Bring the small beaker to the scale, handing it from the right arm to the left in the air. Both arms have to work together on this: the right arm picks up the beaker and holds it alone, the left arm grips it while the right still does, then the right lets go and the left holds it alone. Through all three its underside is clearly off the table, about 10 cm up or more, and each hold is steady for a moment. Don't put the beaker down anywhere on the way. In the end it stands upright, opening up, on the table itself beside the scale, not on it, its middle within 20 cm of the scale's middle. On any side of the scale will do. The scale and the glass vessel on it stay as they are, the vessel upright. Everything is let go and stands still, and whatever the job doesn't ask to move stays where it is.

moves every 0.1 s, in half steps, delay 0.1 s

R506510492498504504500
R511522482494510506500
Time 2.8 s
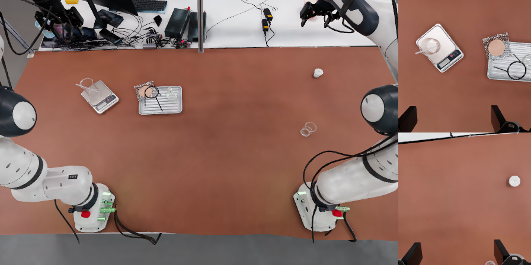C565 R617666449501599513600500493089e628617322 L369658430502600499599498513090e367615315

R524542465487518511500
R530556451483526517500
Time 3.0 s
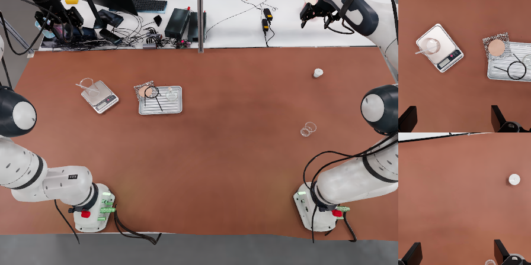C565 R619669448500599511600501490089e629617322 L369658430502600499599498513090e367615315

R541570434479532523500
R546576420477538527500
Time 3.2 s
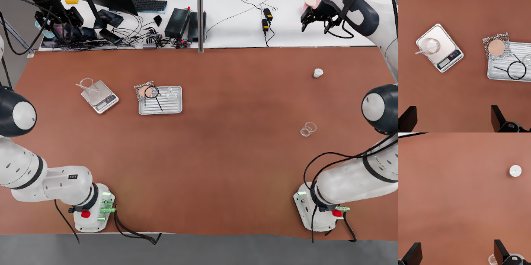C565 R621675445497600506598504483089e630617322 L369658430502600499599498513090e367615315

R546578412475540529500
R544578406475542529500
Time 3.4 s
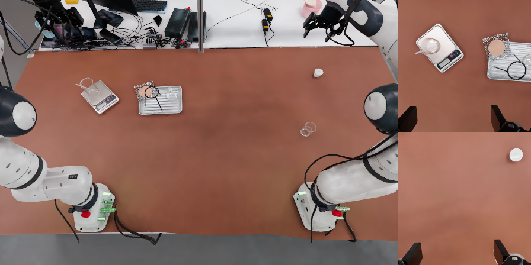C565 R626682441491600501596509474089e631616321 L369658430502600499599498513090e367615315

R542578406475542527500
R538578406475542527500
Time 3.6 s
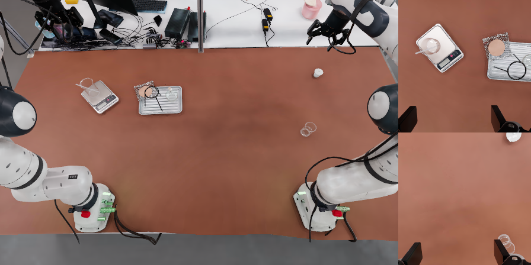C565 R630688435484599495592513463089e633616319 L369658430502600499599498513090e367615315

R536578408475542527500
R536578410477542529500
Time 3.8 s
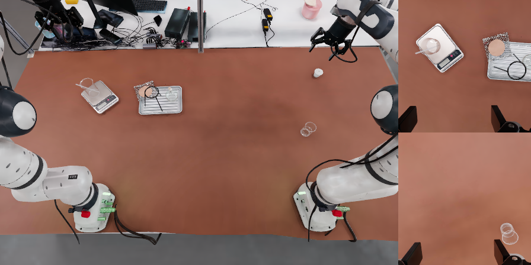C565 R633695429477597490587516453089e634615318 L369658430502600499599498513090e367615315

R536576412477542529500
R538576414477542529500
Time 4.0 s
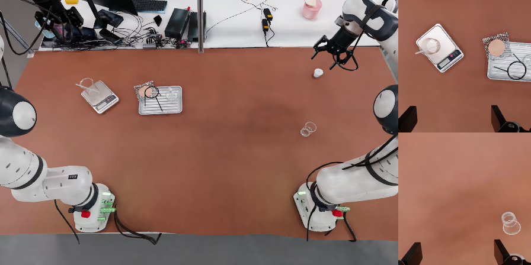C565 R637702423470594486581518444089e636615318 L369658430502600499599498513090e367615315

R538574416477542527500
R536574418477544527500
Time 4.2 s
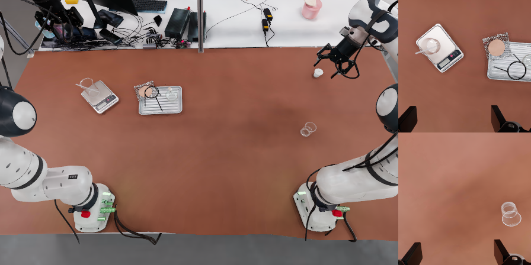C565 R641709417462591483574519435089e637615317 L369658430502600499599498513090e367615315

R536574422477544527500
R535576426475544527500
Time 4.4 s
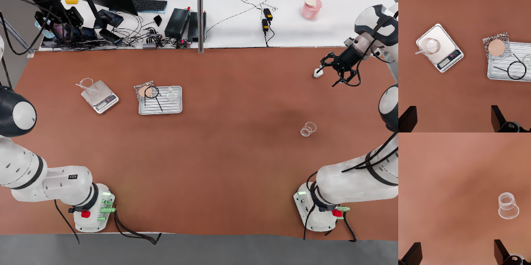C565 R644715411455587482566519427089e639615317 L369658430502600499599498513090e367615315

R537580430475544527500
R537582432475544527500
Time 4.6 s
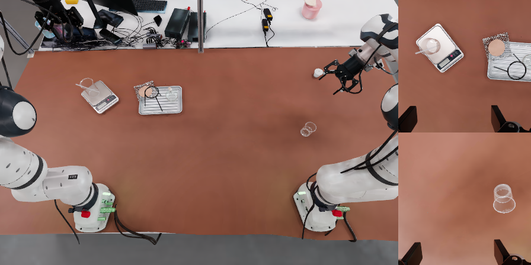C565 R648721405447583482557518420089e641616318 L369658430502600499599498513090e367615315

R537582434473542527500
R537582436473542527500
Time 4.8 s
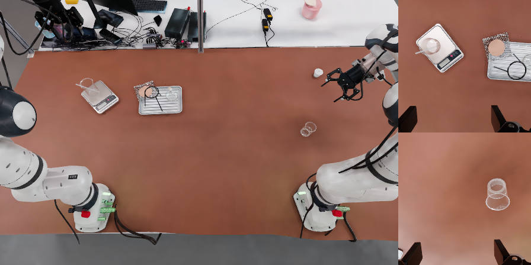C565 R651728399441579482547516413089e643617319 L369658430502600499599498513090e367615315

R539580436473542529500
R539580436473542529500
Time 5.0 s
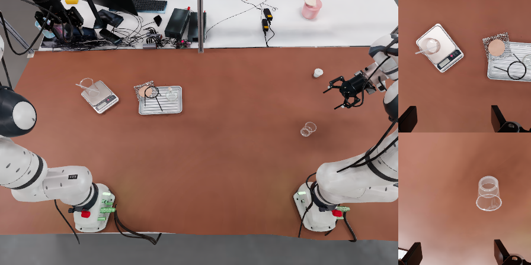C565 R655735394434574484537512408089e646618322 L369658430502600499599498513090e367615315

R539574442475538529500
R537568446479536527500
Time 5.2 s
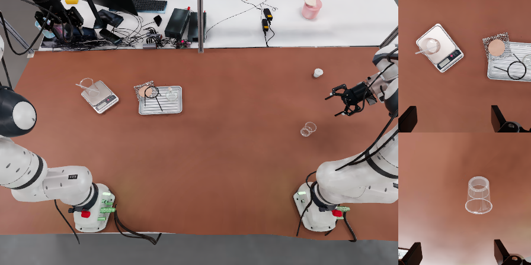C565 R658742389428568486526507404089e649620326 L369658430502600499599498513090e367615315

R528554459483530523500
R522542467487524519500
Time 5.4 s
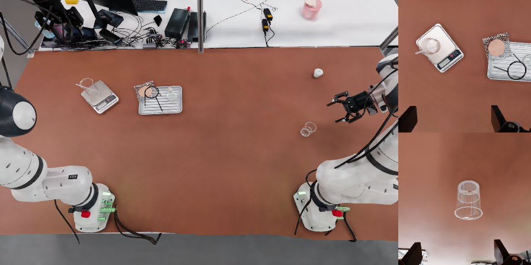C565 R661747384424564488517503402089e652623329 L369658430502600499599498513090e367615315

R513526481491516516500
R508514490495512512500
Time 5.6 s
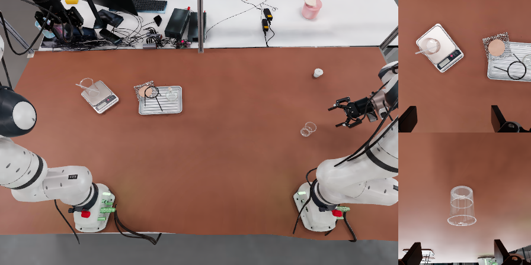C565 R663751382421561490512500401089e654625331 L369658430502600499599498513090e367615315

R504502500500506510500
R502494504502504508500
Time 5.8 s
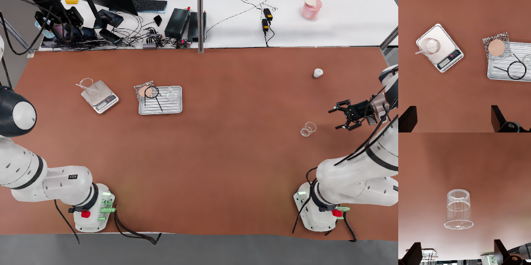C565 R663752381420560490511498401089e655626332 L369658430502600499599498513090e367615315

R502490506504502506500
R502488508504502506500
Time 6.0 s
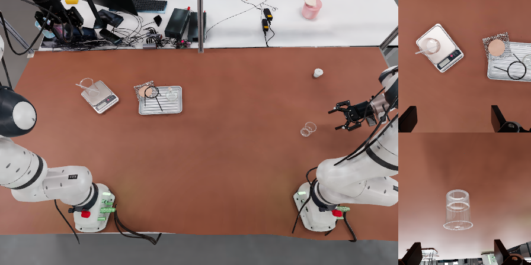C565 R663752381420559490510498401089e655626332 L369658430502600499599498513090e367615315

R502488508504502506500
R502488508504502506500
R504492506
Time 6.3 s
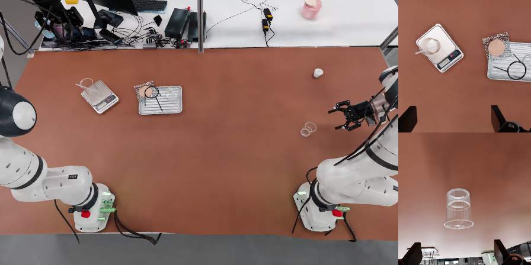C565 R662751381419558491510499401089e655626332 L369658430502600499599498513090e367615315

R506496504
R504498502
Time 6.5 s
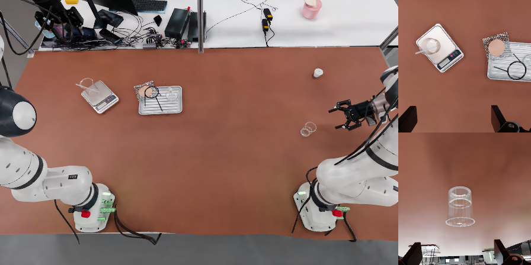C565 R663751381419558492509500400089e656626332 L369658430502600499599498513090e367615315

hold
hold
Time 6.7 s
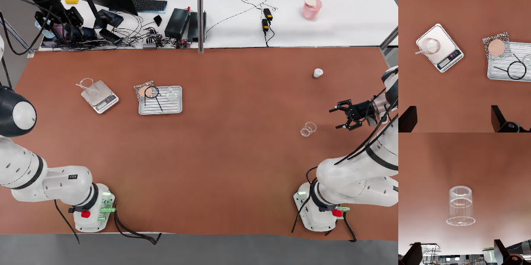C565 R663751382418557492509500400089e656626332 L369658430502600499599498513090e367615315

hold
hold
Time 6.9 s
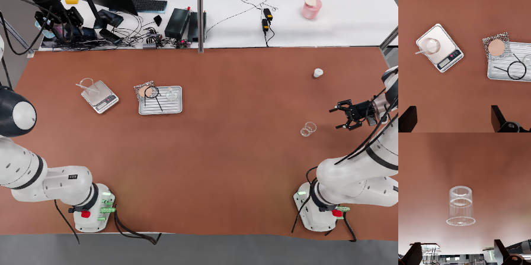C565 R663751382418557492509500400089e656626333 L369658430502600499599498513090e367615315

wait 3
R492512500
R488522499
R476544497
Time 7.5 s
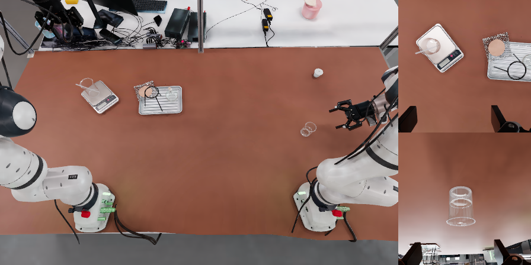C565 R663751382418557492509500400089e656627333 L369658430502600499599498513090e367615315

R466562496
R454582494
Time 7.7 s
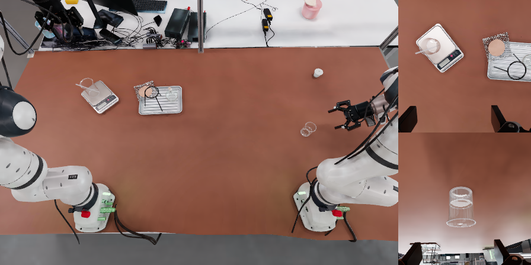C565 R661754382417556492509500400089e656628335 L369658430502600499599498513090e367615315

R446594494
R438596491
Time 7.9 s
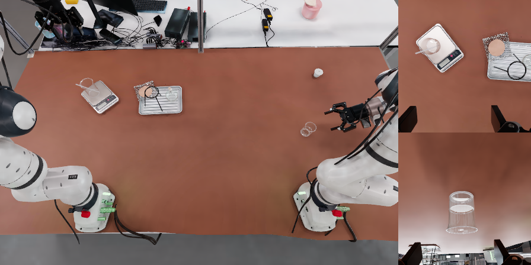C565 R658759382417556492509500400089e657630337 L369658430502600499599498513090e367615315

R432592489
R433582487
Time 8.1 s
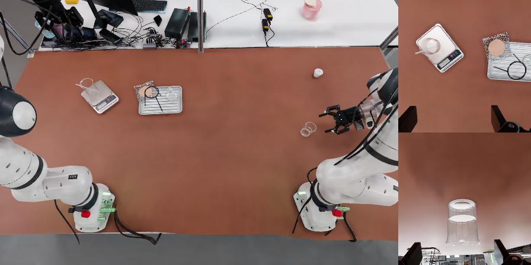C565 R653766381417555492510500400089e656632340 L369658430502600499599498513090e367615315

R435572487500500494500
R447558488500500494500
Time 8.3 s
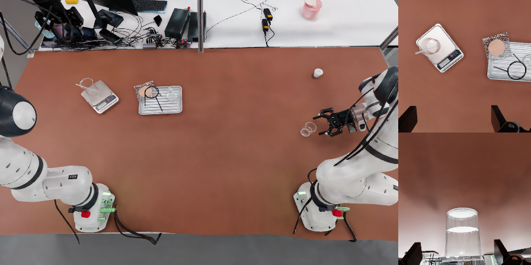C565 R648772381417555492510500400089e656634343 L369658430502600499599498513090e367615315

R457546488500500494500
R470534491500500494500
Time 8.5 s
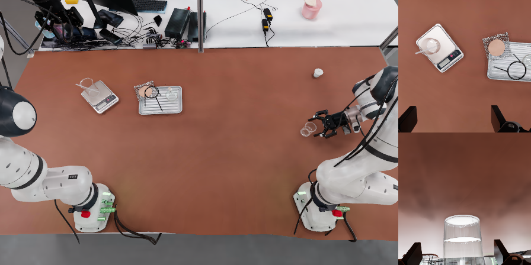C565 R644775381417555491510499401089e655635344 L369658430502600499599498513090e367615315

R478526491502502494500
R488518491502502492500
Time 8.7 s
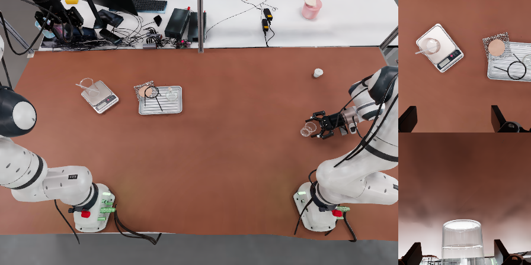C565 R643777381417555491510499401089e655636345 L369658430502600499599498513090e367615315

R492514492502502492500
R494510492500500494500
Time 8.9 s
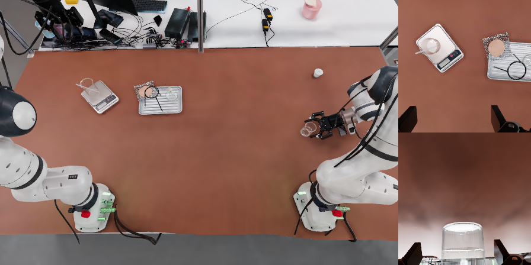C565 R642777380417555492510500400089e655636345 L369658430502600499599498513090e367615315

R494508492500500494500
R494508492500500494460
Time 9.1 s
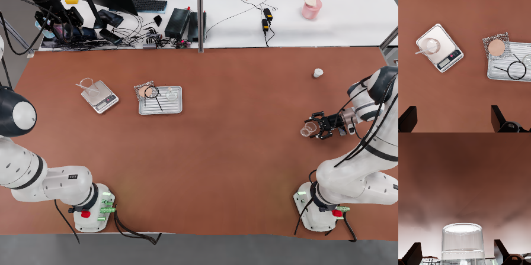C565 R642777380417555492510500400089e655636345 L369658430502600499599498513090e367615315

R494508492500500494460
R494506492500500494460
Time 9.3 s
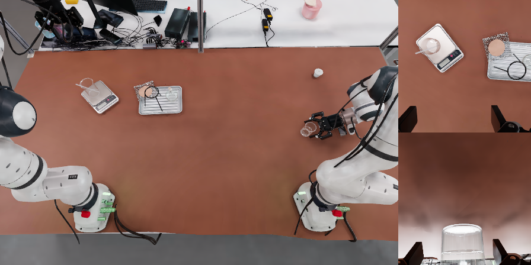C565 R642778380418556492510500400076e654636345 L369658430502600499599498513090e367615315

R494500494500500496460
R496496498502500498460
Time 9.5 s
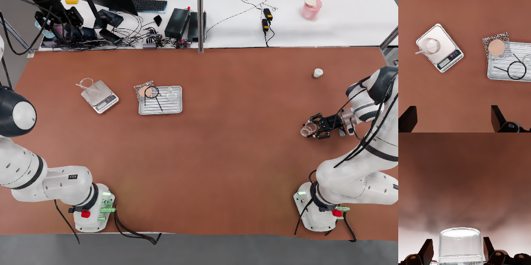C565 R642779379418557491510499401055e654636346 L369658430502600499599498513090e367615315

R498492500502500498460
R500492502502500500460
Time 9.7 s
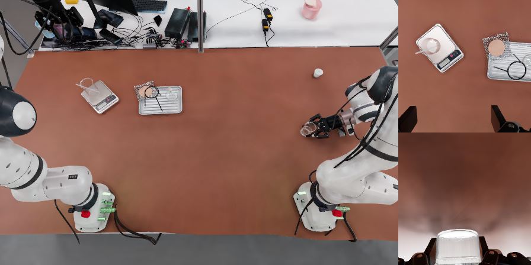C565 R642779379419558491510499401054e654636345 L369658430502600499599498513090e367615315

R500492502502502500460
R500494502
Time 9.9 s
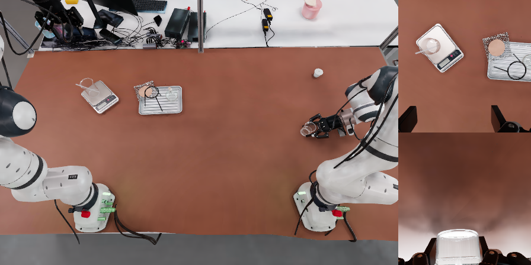C565 R641779379419558492510500400054e654635345 L369658430502600499599498513090e367615315

hold
hold
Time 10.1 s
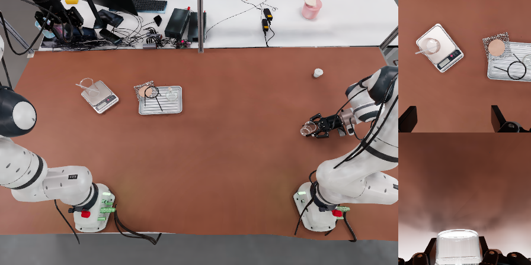C565 R641778379419558492509500400054e654635344 L369658430502600499599498513090e367615315

hold
hold
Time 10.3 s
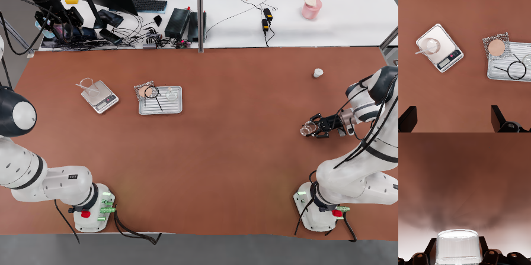C565 R641778380419558493509500400054e654634344 L369658430502600499599498513090e367615315

hold
R502482500500498500490 L512504497500504500500
R502462500 L524508493500506500500
R498426498498494500490 L547516486502514500500
R492394496498492502490 L565522481504520498500
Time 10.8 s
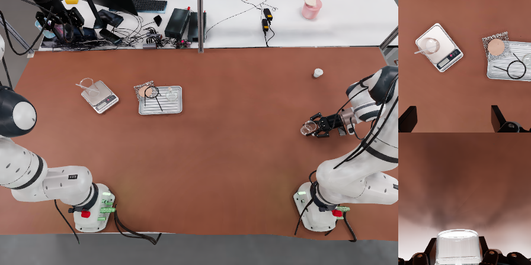C565 R641776381419558493510502400054e653633342 L371659429502600498599498511090e367615315

R472364493494488502490 L583526474506526498500
R452348490492488500490 L592528466506528498500
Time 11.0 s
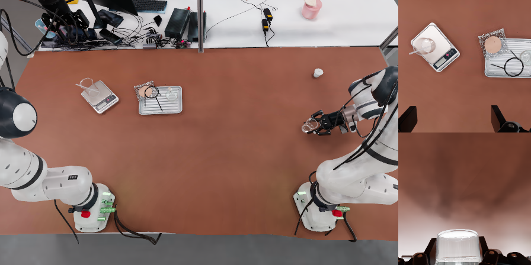C565 R640768382418557493512503401054e651629338 L377661429502600498600498506090e368614314

R422354490492488498490 L596528460508530498500
R398368489492486498490 L596530458508530498500
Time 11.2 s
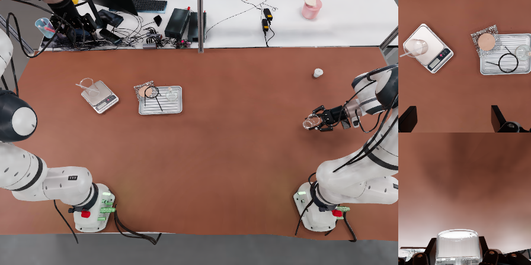C565 R636757383418557491514504401054e648623331 L384663427502600499600498499090e369614311

R376392488490486498490 L596532458508530496500
R362412488490486498490 L594532458508530496500
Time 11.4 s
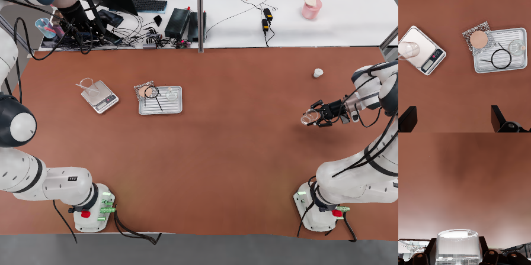C565 R628749384419557489517504401054e644619324 L392665424502600500600498492090e371613309

R356428489490486498490 L594532460508530496500
R354438497492488498490 L592532460508530496500
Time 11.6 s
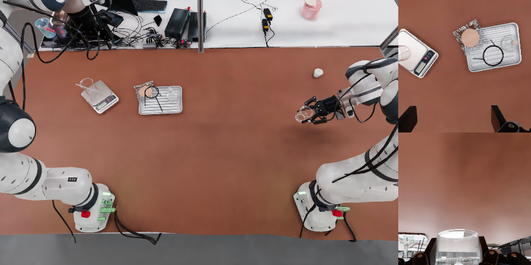C565 R617743383420557484522503402054e640616319 L399668422503600500599497484090e372613306

R356444505492492498490 L592532462508530496500
R357448509494492496490 L592532462508530496500
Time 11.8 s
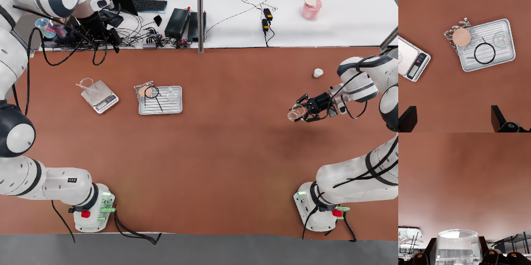C565 R605738383420557481525503403054e637615316 L407671420503600501597497477090e373612304

R357448513494494496490 L594532462506532496500
R357448513494494496490 L594532462506532496500
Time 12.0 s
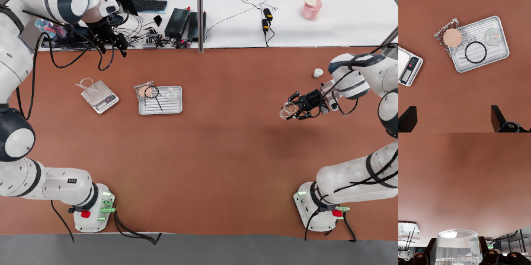C565 R594735384421557478528503404054e635614313 L414673417504600502595497470090e373612303

R355450515494494498490 L594530464506530496500
R355452517494492498490 L594530466508530496500
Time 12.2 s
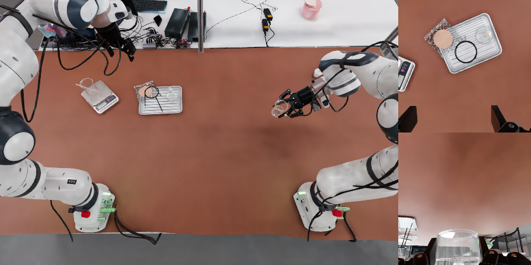C565 R583731384421557477530502405054e632613311 L421676415504600502593497463090e374612302

R353458523494492498490 L594530466508530496500
R349462527494492498490 L594530466508530496500
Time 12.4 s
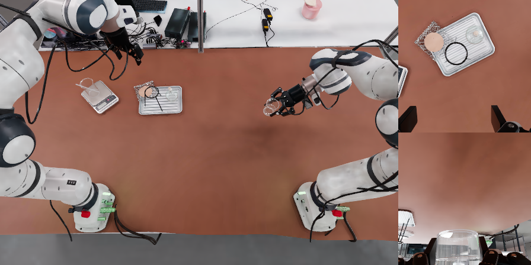C565 R573728385422557474533503406054e630613310 L429678413505600503590497456090e375612302

R346470531494492498490 L594530466506530496500
R342478533494492498490 L594530468506532496500
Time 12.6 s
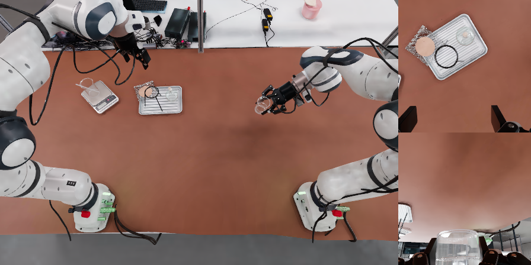C565 R562725385423558473535503406054e628613310 L436680410505600504586498450090e376612301

R340490535492492498490 L595532470506532496500
R336500536492490498490 L597534472506532494500
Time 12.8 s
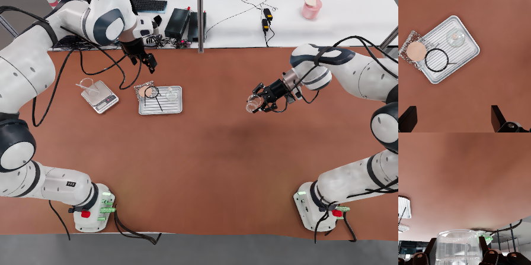C565 R551722386424558471537503407054e626614311 L443682407506600505582498443090e377612301

R334506538492490500490 L599536475506530496500
R330510540492490500490 L599536477504530496500
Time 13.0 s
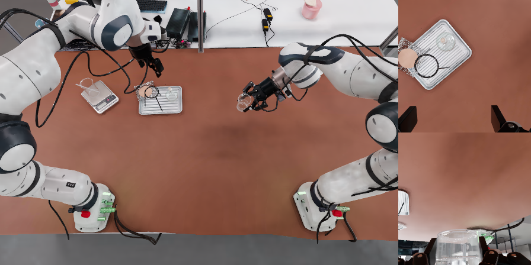C565 R540722387425559469540504409054e623615314 L450685404507600505578498437090e378612302

R328512540490490500490 L599534479504530496500
R326512540490492500490 L597534482506532498500
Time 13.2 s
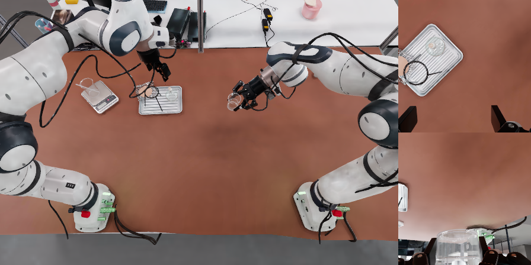C565 R528722388426559467543503410054e620617319 L458687402508600505573497432090e379613303

R326512542490492500490 L597534484506532498500
R326512542492490500490 L599532485506532498500
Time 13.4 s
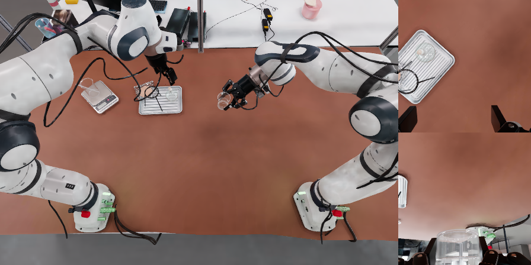C565 R516722389427559465545503411054e616620324 L464690399509599505568498427090e380613305

R334514540492490500490 L597528486506530498500
R346518539492490498490 L593524490506528498500
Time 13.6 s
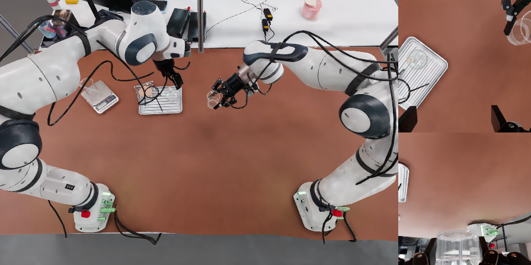C565 R505721391427558463547503412054e611623329 L471693397510599506563498422090e382614307

R370520536492492496490 L580518498506524498500
R390522533494492496490 L568514501504520498500
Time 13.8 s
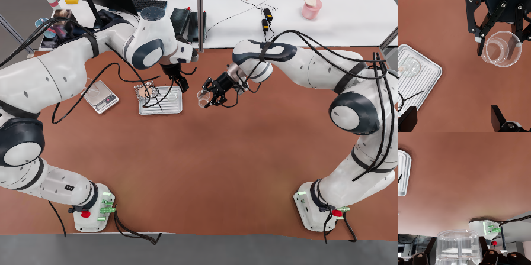C565 R495721392428557461549503413054e608627333 L477695395510599506558499418090e383615309

R421522528494494496490 L550508506504516498500
R441520525494496496490 L538504510504512496500
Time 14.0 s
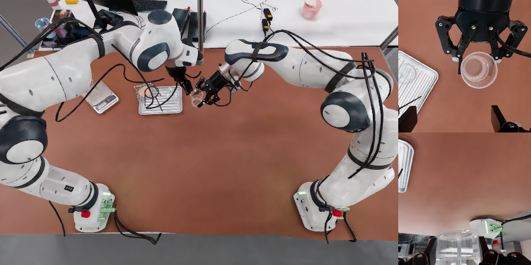C565 R489721393428557460550503414054e605630336 L481697394510599506555499416090e384615311

R461520520494498494490 L526498511504508498500
R475518515494498494490 L518496511504506498500
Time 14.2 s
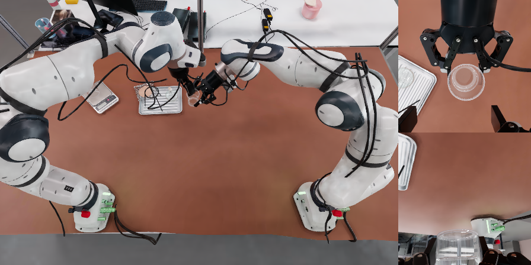C565 R486721394428557460551503414054e603632337 L482697394511599506554499416090e385616311

R481516511496498494490 L516494511502506498500
R486516507496498494490 L514494511
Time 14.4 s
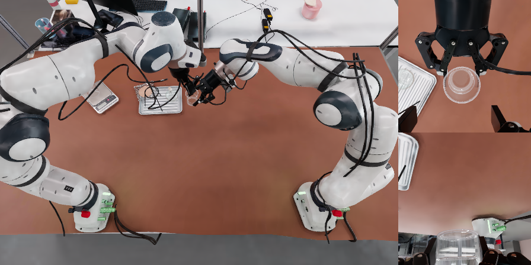C565 R486722395428557460550503414054e603632338 L482697394511599506553499415090e385616312

R486516505494498494490 L514496511
R486516505494498494490 L512496509
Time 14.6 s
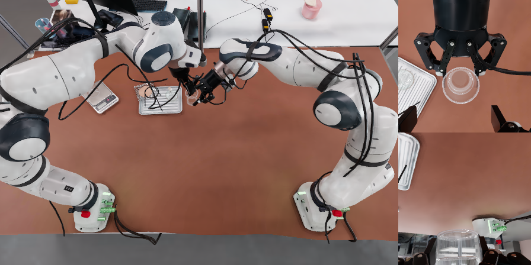C565 R486722395428557460550502414054e603633338 L482697394511599506553499415090e385616312

R486514503496498496490 L512498509
R490510504 L508498504
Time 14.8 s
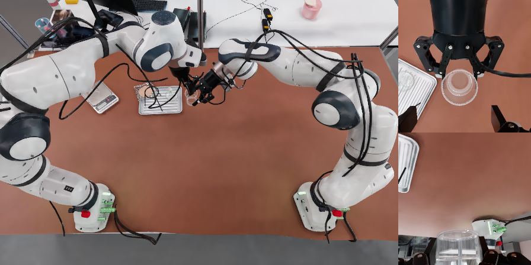C565 R485723395429558459551501414054e602634339 L483697395512599506552499415090e385616313

R494504502 L506500502
L502500502
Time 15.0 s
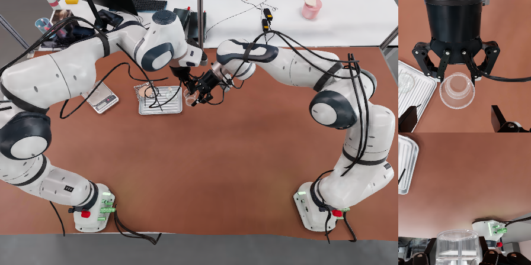C565 R484724396430558459551500414054e601635340 L484696395512599506551499414090e385616313

R502494498
R504494496
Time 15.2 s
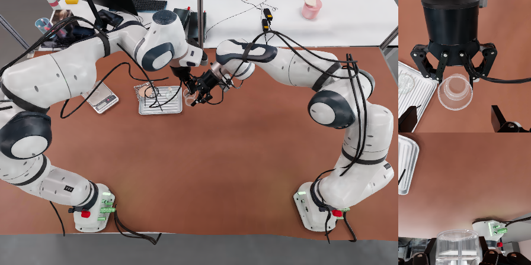C565 R483724396430558458551500414054e601636340 L484697396512599506551499414090e385616313

R506496496
R506498496
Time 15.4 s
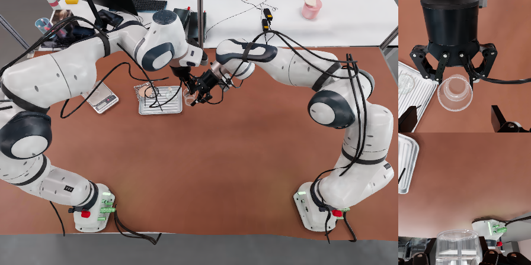C565 R483724396430558458551500414054e601636341 L484697396512599506551499414090e385616313

R506498496
R506498498
R506498498
R506498498
R506498498
R506498496
R504498496
R504498496
R504498496
R504500496
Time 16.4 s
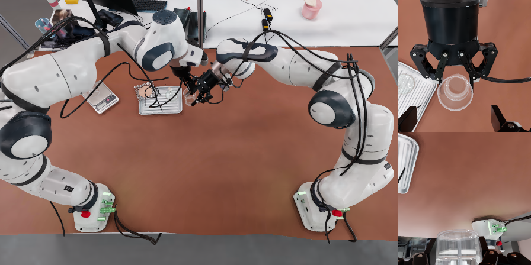C565 R484723396430558458551500414054e601635340 L484697396512599506551499414090e385616313

R504500496
hold
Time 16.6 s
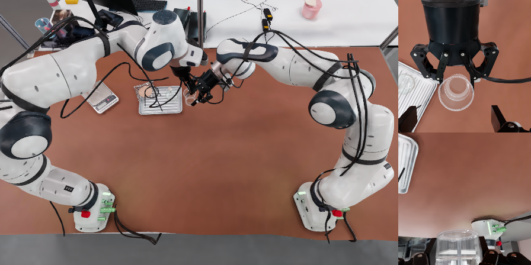C565 R484723395430558458551500414054e601635340 L484697396512599506551499414090e385616313

hold
hold
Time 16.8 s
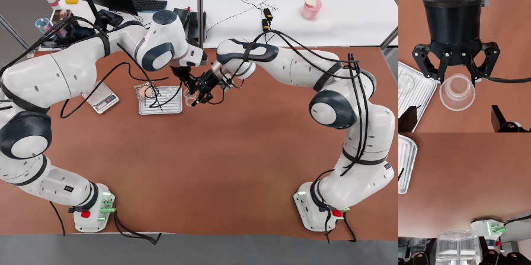C565 R484723395430558458551500414054e601635340 L484696396512599506551499414090e385616313

hold
hold
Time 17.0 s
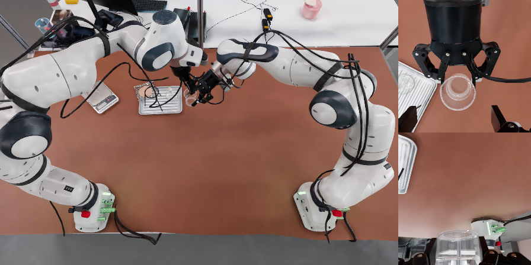C565 R484723395430558458551500414054e601635340 L484697396512599507551500414090e385616313

L500508500
L500516500
L502532502
L502546502
L504562504
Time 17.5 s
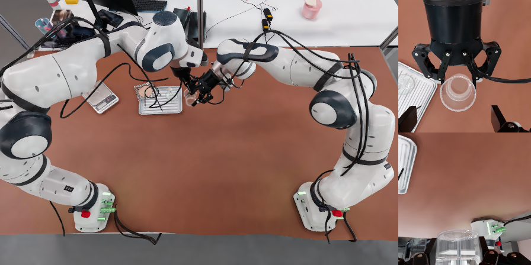C565 R484723395430558458551500414054e601635340 L484699396512599507551500414090e385616314

L506572504
L508572504
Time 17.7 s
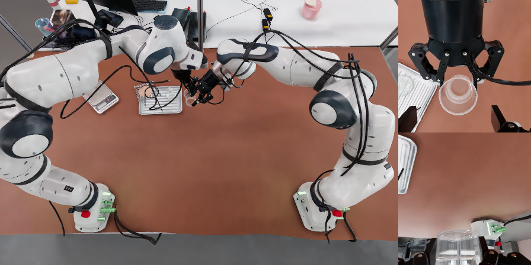C565 R484723395430558458551500414054e601635340 L484703396512599507551500414090e386617315

L508568504
L508556502
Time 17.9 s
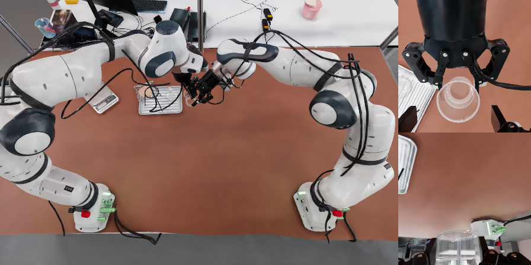C565 R484723395430558458551500414054e601635340 L484708397512599507550500413090e386617316

L508546502
L506534500
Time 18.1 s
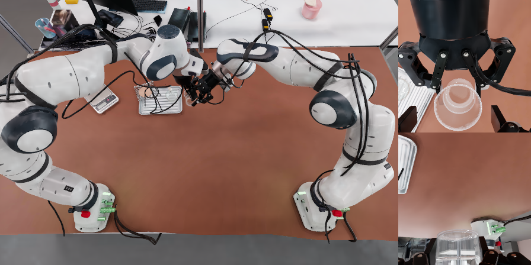C565 R484723395430558458551500414054e601635340 L485712397512599506550500413090e387618318

L504524500
L504516500
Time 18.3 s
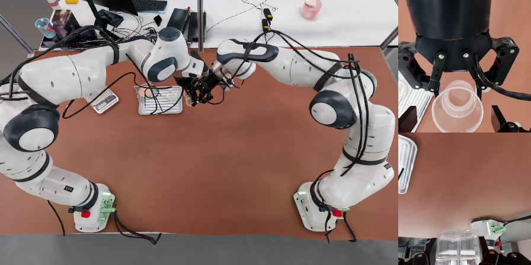C565 R484723395430558458551500414054e601635340 L485713397512599506549499413090e387618318

L502510498
L502508498
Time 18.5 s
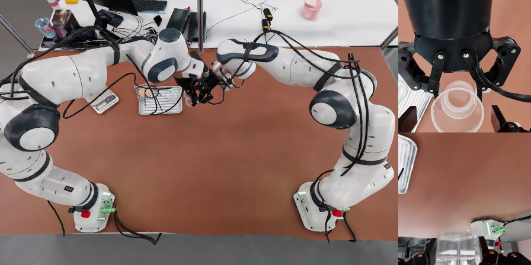C565 R484723395430558458551500414054e601635340 L485714397512599506549499413090e387618319

L502508498
L502508498500494500460
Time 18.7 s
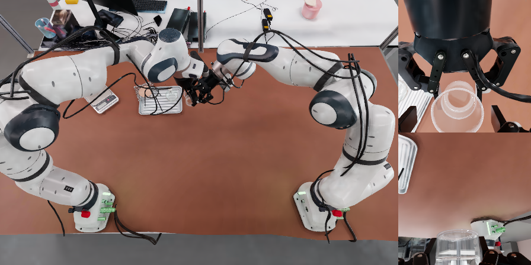C565 R484723395430558458552500414054e601635340 L485714397512599506550500413090e387618319

L502508498500496500460
L502506500500498500460
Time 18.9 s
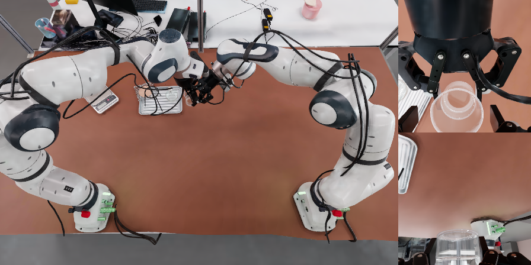C565 R484723395430558458552500414054e601635340 L485714397512599507551500414078e387618319

L502504500500498500460
L500502502500498500460
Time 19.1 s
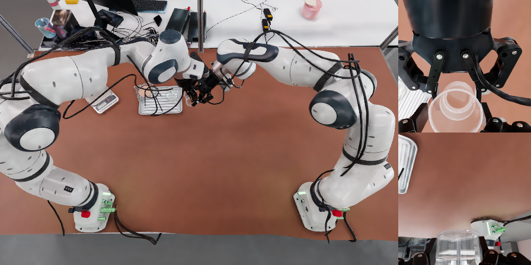C565 R484724396430558459551500414054e601635340 L486715396512599507551500414059e387619319

R498500498 L498500504500500500460
R498500496 L498500504500500500460
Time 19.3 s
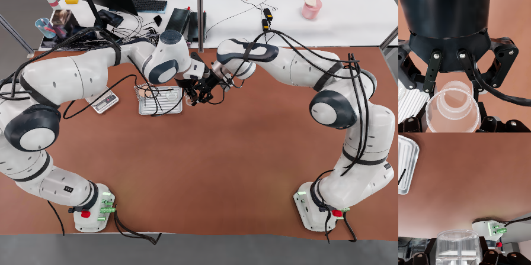C565 R484724396430558459551500414054e601635340 L486715396512599507551500414059e387619319

R498500496 L498500504500500500460
R498500496 L498500504
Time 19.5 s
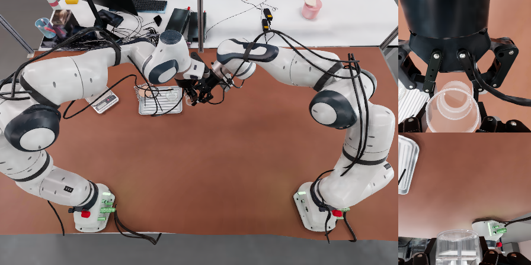C565 R484724396430558459551500414054e601635340 L486715396512599507551500414059e387619319

R498500498 L498500504
R498500498 L498500504
R498500498 L498500504
R498500498 L498500504
R498500498 L498500504
R498500498 L498500504
R498500498 L498500504
R498498498 L498500504
R498498498 L498500504
R498498498 L498498504
R498498498 L498498504
R498498498498500500535 L498498504
R498496498498500500535 L498498504
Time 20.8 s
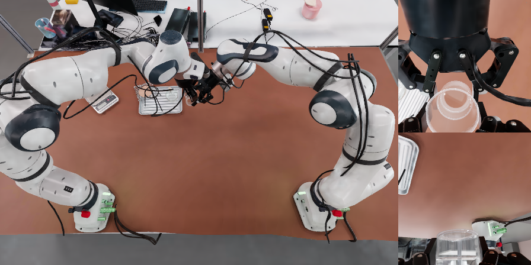C565 R484724396430558459551500414054e601635340 L486715396512599507551500414059e387619319

R498496498498500500535 L498498504
R500498502500500500528
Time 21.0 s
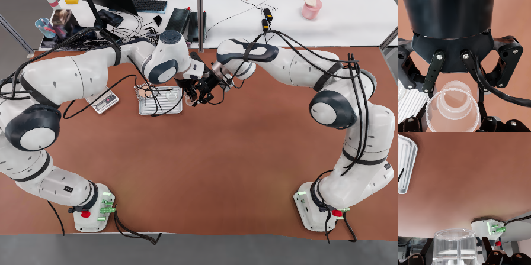C565 R484723395430557458552500414072e601635340 L485715398512599507552500415059e387619319

R500500506500500500518 L504498494
R502500508502502500508 L508496490
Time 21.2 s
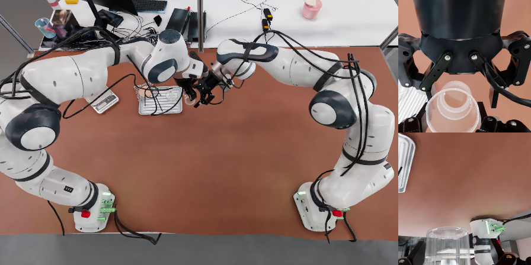C565 R484723395430557457552500415090e601635340 L484715398512599507552500415059e387619319

R517502517 L508496490
R533504526 L508496490
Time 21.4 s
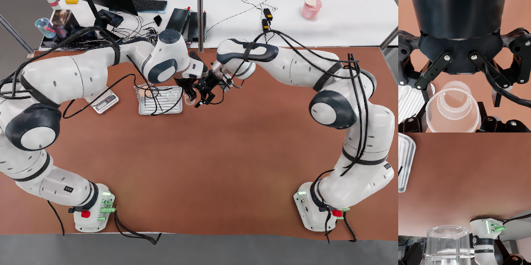C565 R484723395430557457552500414089e601635340 L485715398512599507552500415059e387619319

R564504543 L506496492
R592504554 L504496496
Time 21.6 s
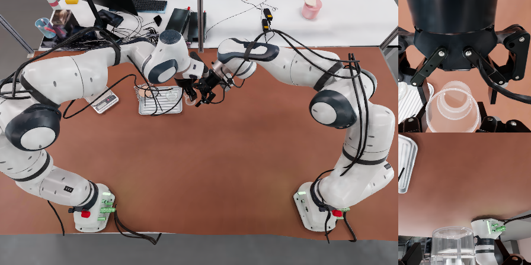C565 R486723397429557458551499414089e602635341 L485715397512599507552500414059e387619319

R621504562
R639506563
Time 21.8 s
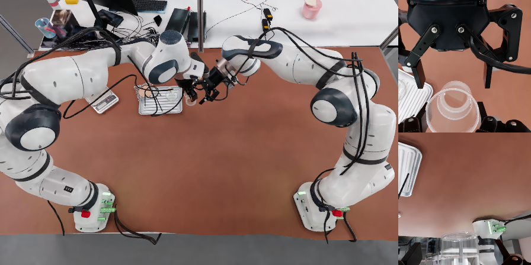C565 R493723402429556458550499413089e605635342 L486715397512599507551500414059e387619319

R652510551
R658516539504496496500
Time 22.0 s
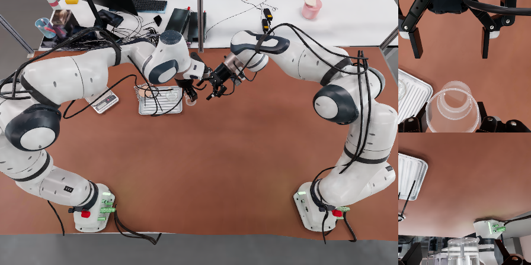C565 R503723409428555459549499413089e608635344 L486715397512599507551500414059e387619319

R661520521504494494500
R664524512504494494500
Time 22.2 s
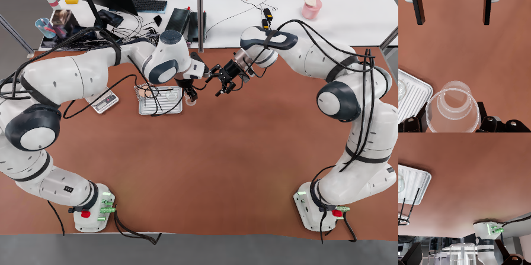C565 R514724413428555458549499413089e612634345 L486715397512599507551500414059e387619319

R664526504504496494500 L478498503
R664526502504496496500 L456500506
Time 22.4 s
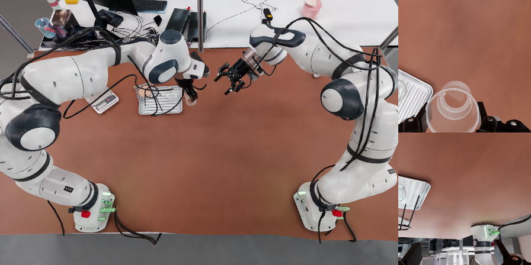C565 R526726415428555458549499413089e615634345 L486715397512599507551500414059e387619319

R656524499504496496500 L415500510
R646524497504496496500 L381500511
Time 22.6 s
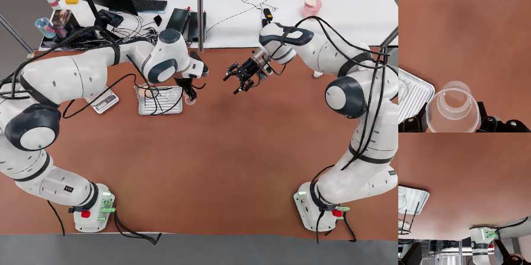C565 R537728417428555458549499413089e619633345 L483715399512599507551500414059e386618318

R620520494504494494500 L347500511
R601516491504494494500 L325498510
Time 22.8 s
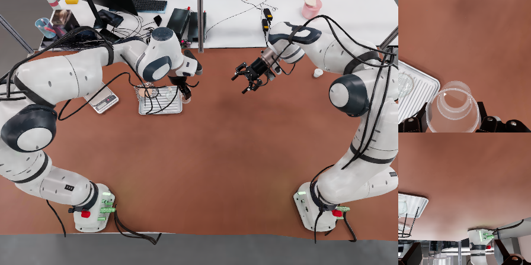C565 R547729418427555459549499413089e622633346 L474715401512599506551499414059e384617315

R571512487504494494500 L315498507
R553510484504494494500 L314498505
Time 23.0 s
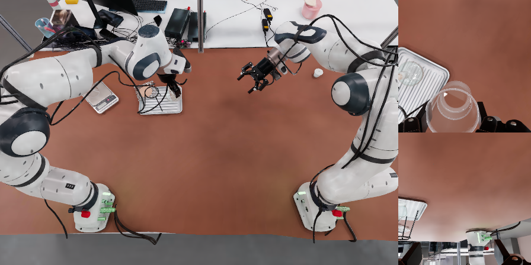C565 R552730419428555459549499413089e623633346 L461715404512599506551499414059e381615310

R535508482504494496500 L316500503
R525508481504494496500 L320502502
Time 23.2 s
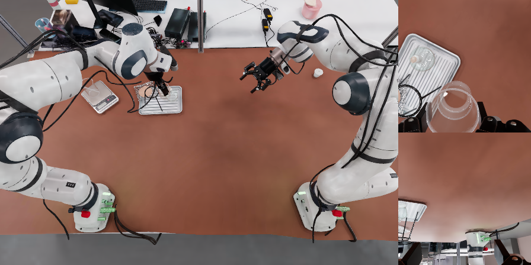C565 R554730419428555459549499413089e624633346 L447714406511599506551499414059e378613305

R521506481504496496500 L324502502
R521506481504496494500 L326502502
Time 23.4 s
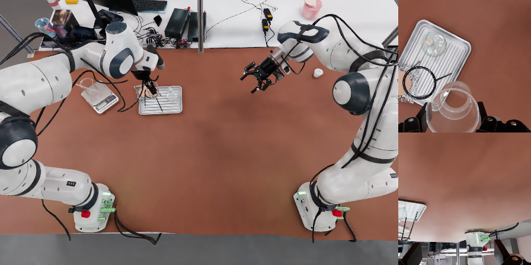C565 R554730419428555458550499413089e624633346 L433714408511599506551500414059e376612301

R521506483504496494500 L330502504
R521506483504496494500 L332502504
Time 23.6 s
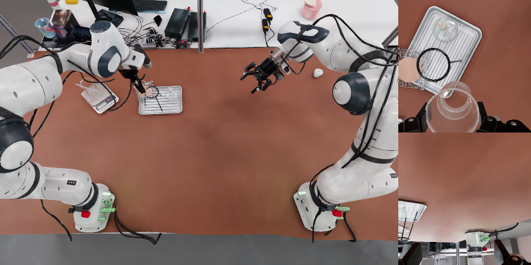C565 R554730418428556458550499413089e624632346 L420714410511599507551500414059e374612298

R519504487504496496500 L334504504
R512502491 L336504502
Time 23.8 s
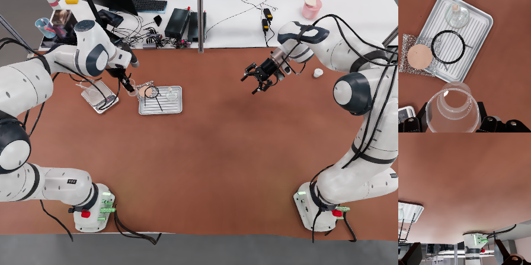C565 R555731417429557458551499414089e624632345 L406714412510599507551501414059e372611296

R508502496 L344526503
L352546501
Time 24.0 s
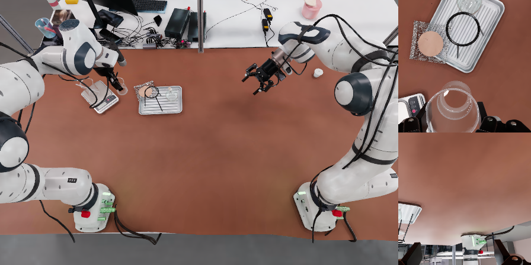C565 R556730416430557457552500414089e624631344 L393715414510599508552501414059e371611296

R500504504 L382588499
R498504506 L412626500
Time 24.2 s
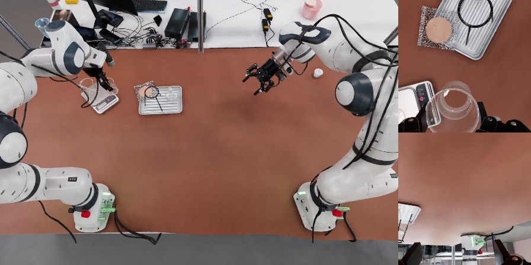C565 R557730416430557457552500414089e625631344 L381718414510599508552501414059e369611297

R498504506 L454660500
R498504504 L482680497
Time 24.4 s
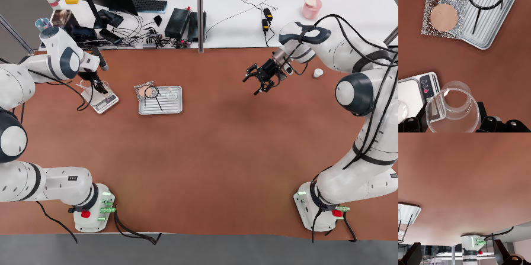C565 R557730416430557458552500414089e625631344 L375728414510599508551502414059e369612301

R496504504 L500676496
R496502502 L504666496
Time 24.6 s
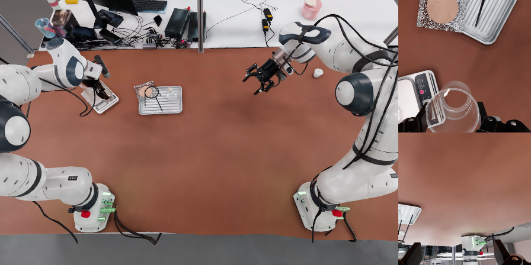C565 R557730416430558458551500414089e625631344 L375741414511599508551501414059e368613308

R496502502 L506642498
R496502502 L508622498
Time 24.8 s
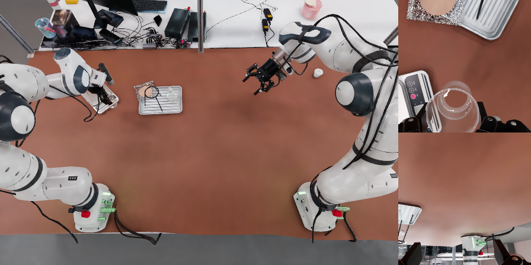C565 R557731417430558458551500414089e625631344 L374753414511599507551501414059e367615316

R496502502 L510596498
R496502502 L510578498
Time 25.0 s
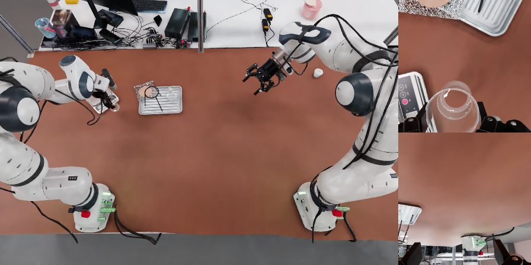C565 R557731417430558458551500414089e625631344 L374760414511599507551501414059e367617322

R496502502 L510558496
R496502502 L508546496
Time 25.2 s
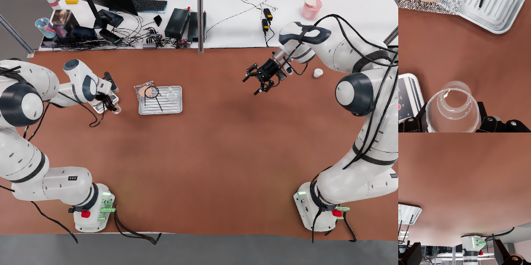C565 R557731417430558458551500414089e625631344 L374765414511599507551500414059e367619325

R498502502 L508534496
L508526498
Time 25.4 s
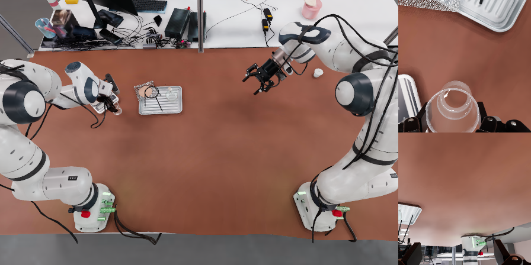C565 R556731416430558458551500414089e624631344 L374768414511599507551500414059e366620327

L508518498
L506512498
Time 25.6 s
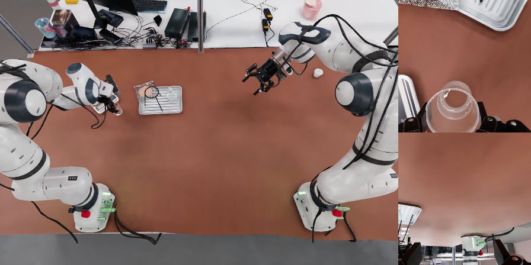C565 R556731416430558458551500414089e624631344 L374769414511599507551501414059e366620328

L506510498
L506508498
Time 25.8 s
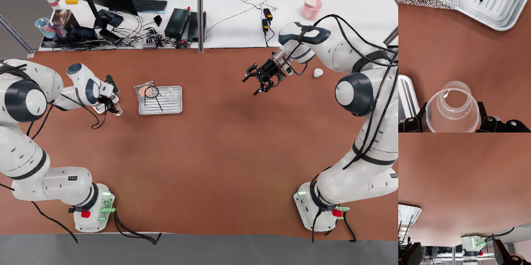C565 R556731416430558458551500414089e624631344 L375769414511599507551501414059e366620328

L506508498
L506508498
L506508498
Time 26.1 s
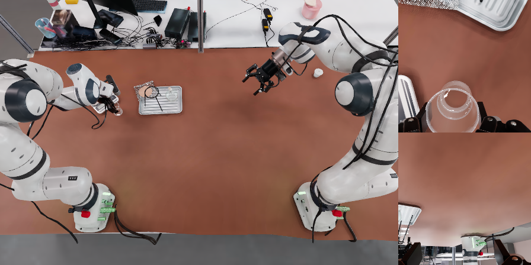C565 R556731416430558458551500414089e624631344 L375769414511599507551500414059e366620328

L506506498
L504504498
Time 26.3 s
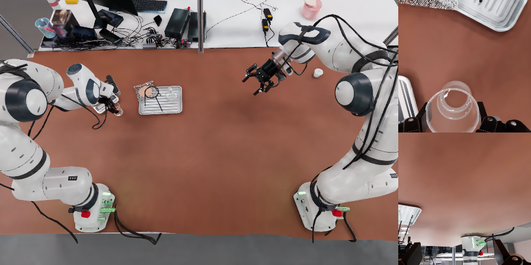C565 R556731416430558458551500414089e624631344 L375770414512599507551500414059e366621329

hold
hold
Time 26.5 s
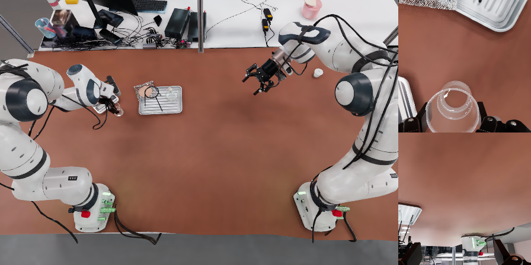C565 R556731417430558458551500414089e624631344 L375770414512599507551500414059e366621329

hold
hold
hold
L498502500
L498508500
L498512500
L498514500
L500500500
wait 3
L500498500500500500531
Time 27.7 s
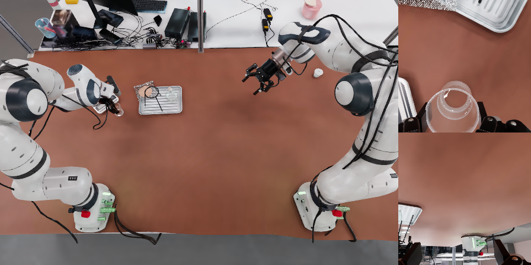C565 R556731417430558458551500414089e624631344 L376770414512599507551500414059e367621329

L500498500500500500531
L500498500500500500531
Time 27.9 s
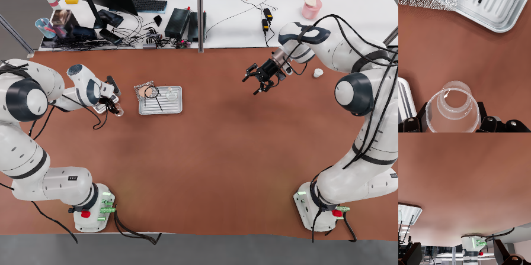C565 R556731417430558458551500414089e624631344 L376770414512599507551500414066e367621329

L500498500500500500523
L500482498500500500515
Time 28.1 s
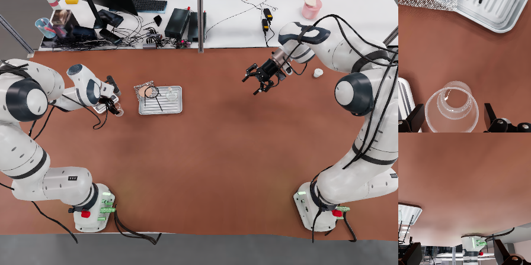C565 R556731417430558458551500414089e624631344 L376770414512599507551500414084e367621329

L500468498500500500505
L500438498
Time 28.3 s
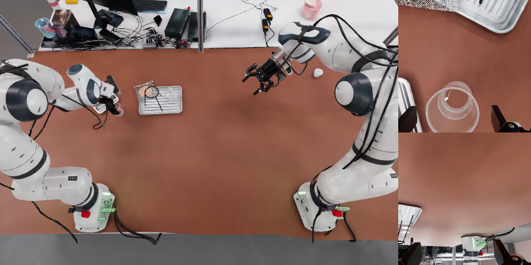C565 R556731417430558458551500414089e624631344 L376769415512599508551500414090e367620329

L500410492
L499382488
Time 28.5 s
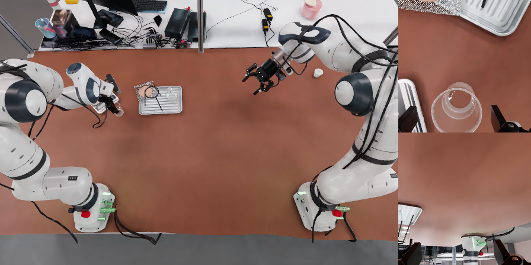C565 R556731417430558458551500414089e624631344 L376765416512599509551501414090e367619326

L497364482
L495362480
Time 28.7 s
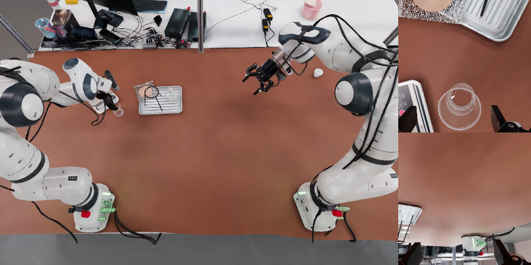C565 R556731417430558458551500414089e624631344 L377757417513599509550501414090e367617320

L491370478494498502500
L487394475494496504500
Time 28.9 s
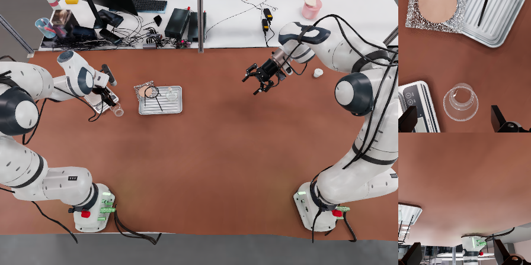C565 R556731417430558458551500414089e624631344 L378747417514599509550501413090e368614314

L483416475494496504500
L483444477494496506500
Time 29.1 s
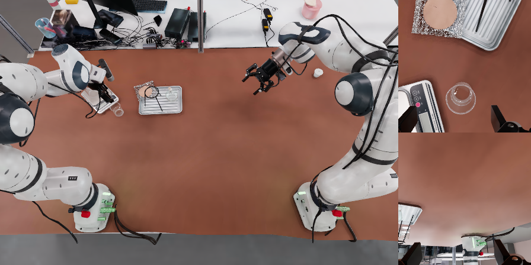C565 R556731417430558458551500414089e624631344 L378739417514599510550501413090e368613309

L483462479494496506500
L483478481492496504500
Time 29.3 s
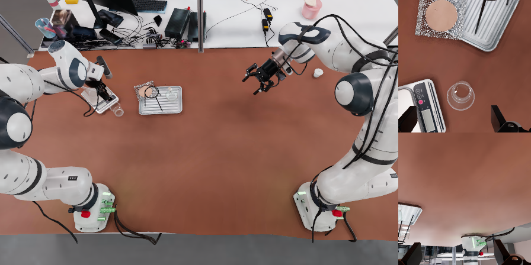C565 R556731417430558458551500414089e624631344 L378736416514599510550502413090e368613306

L483488481492496504500
L483492483492496504500
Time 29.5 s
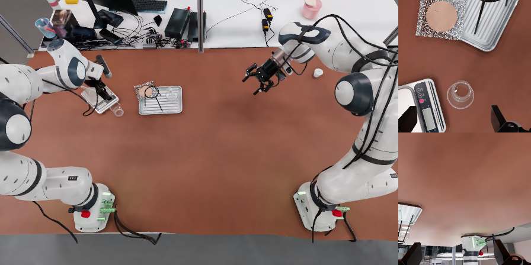C565 R556731417430558458551500414089e624631344 L378735416514599510550501413090e368612306

L483494483494496504500
L483494483494496504500
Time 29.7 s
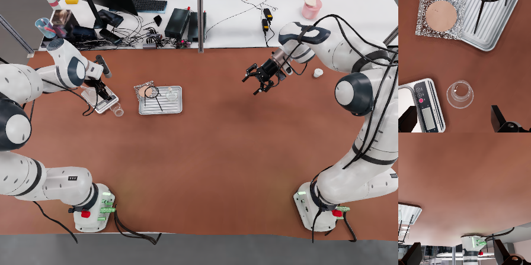C565 R556731417430557458552500414089e624631344 L378735416514599509550501413090e368612306

L483494483494496504500
L485492487496496504500
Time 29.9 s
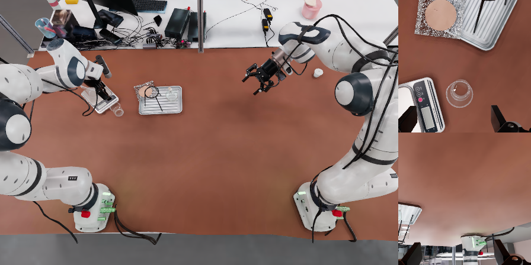C565 R556731417430557458552500414089e624631344 L377736415513599508550500414090e368612305

L490492492
L494494496
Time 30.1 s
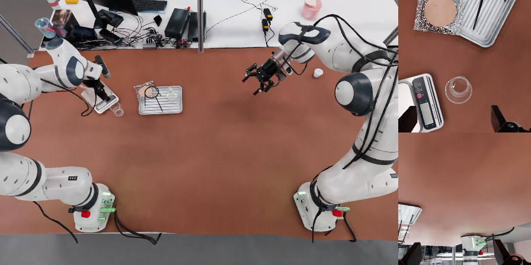C565 R556731417430557458552500414089e624631344 L376735414512599507551500414090e368612305

hold
hold
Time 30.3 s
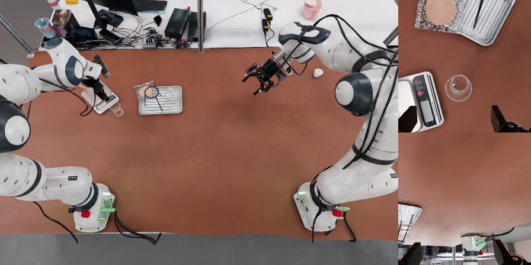C565 R556731417430557458552500414089e624631344 L375734414512599507552500414090e368612304

hold
L502504500
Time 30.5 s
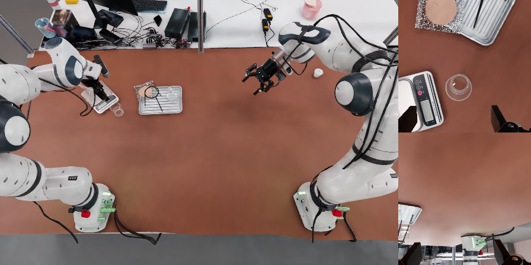C565 R556731417430557458552500414089e624631344 L376735414512599507551500414090e368612304

L502504500
L502504500
L502504500
L502504500
L502504500
L502504500
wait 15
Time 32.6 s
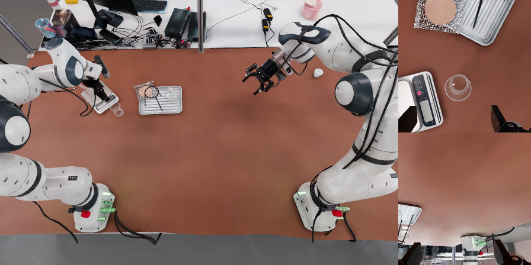C565 R556731417430557458552500414089e624631344 L376735414512599507551500414090e368612304

done
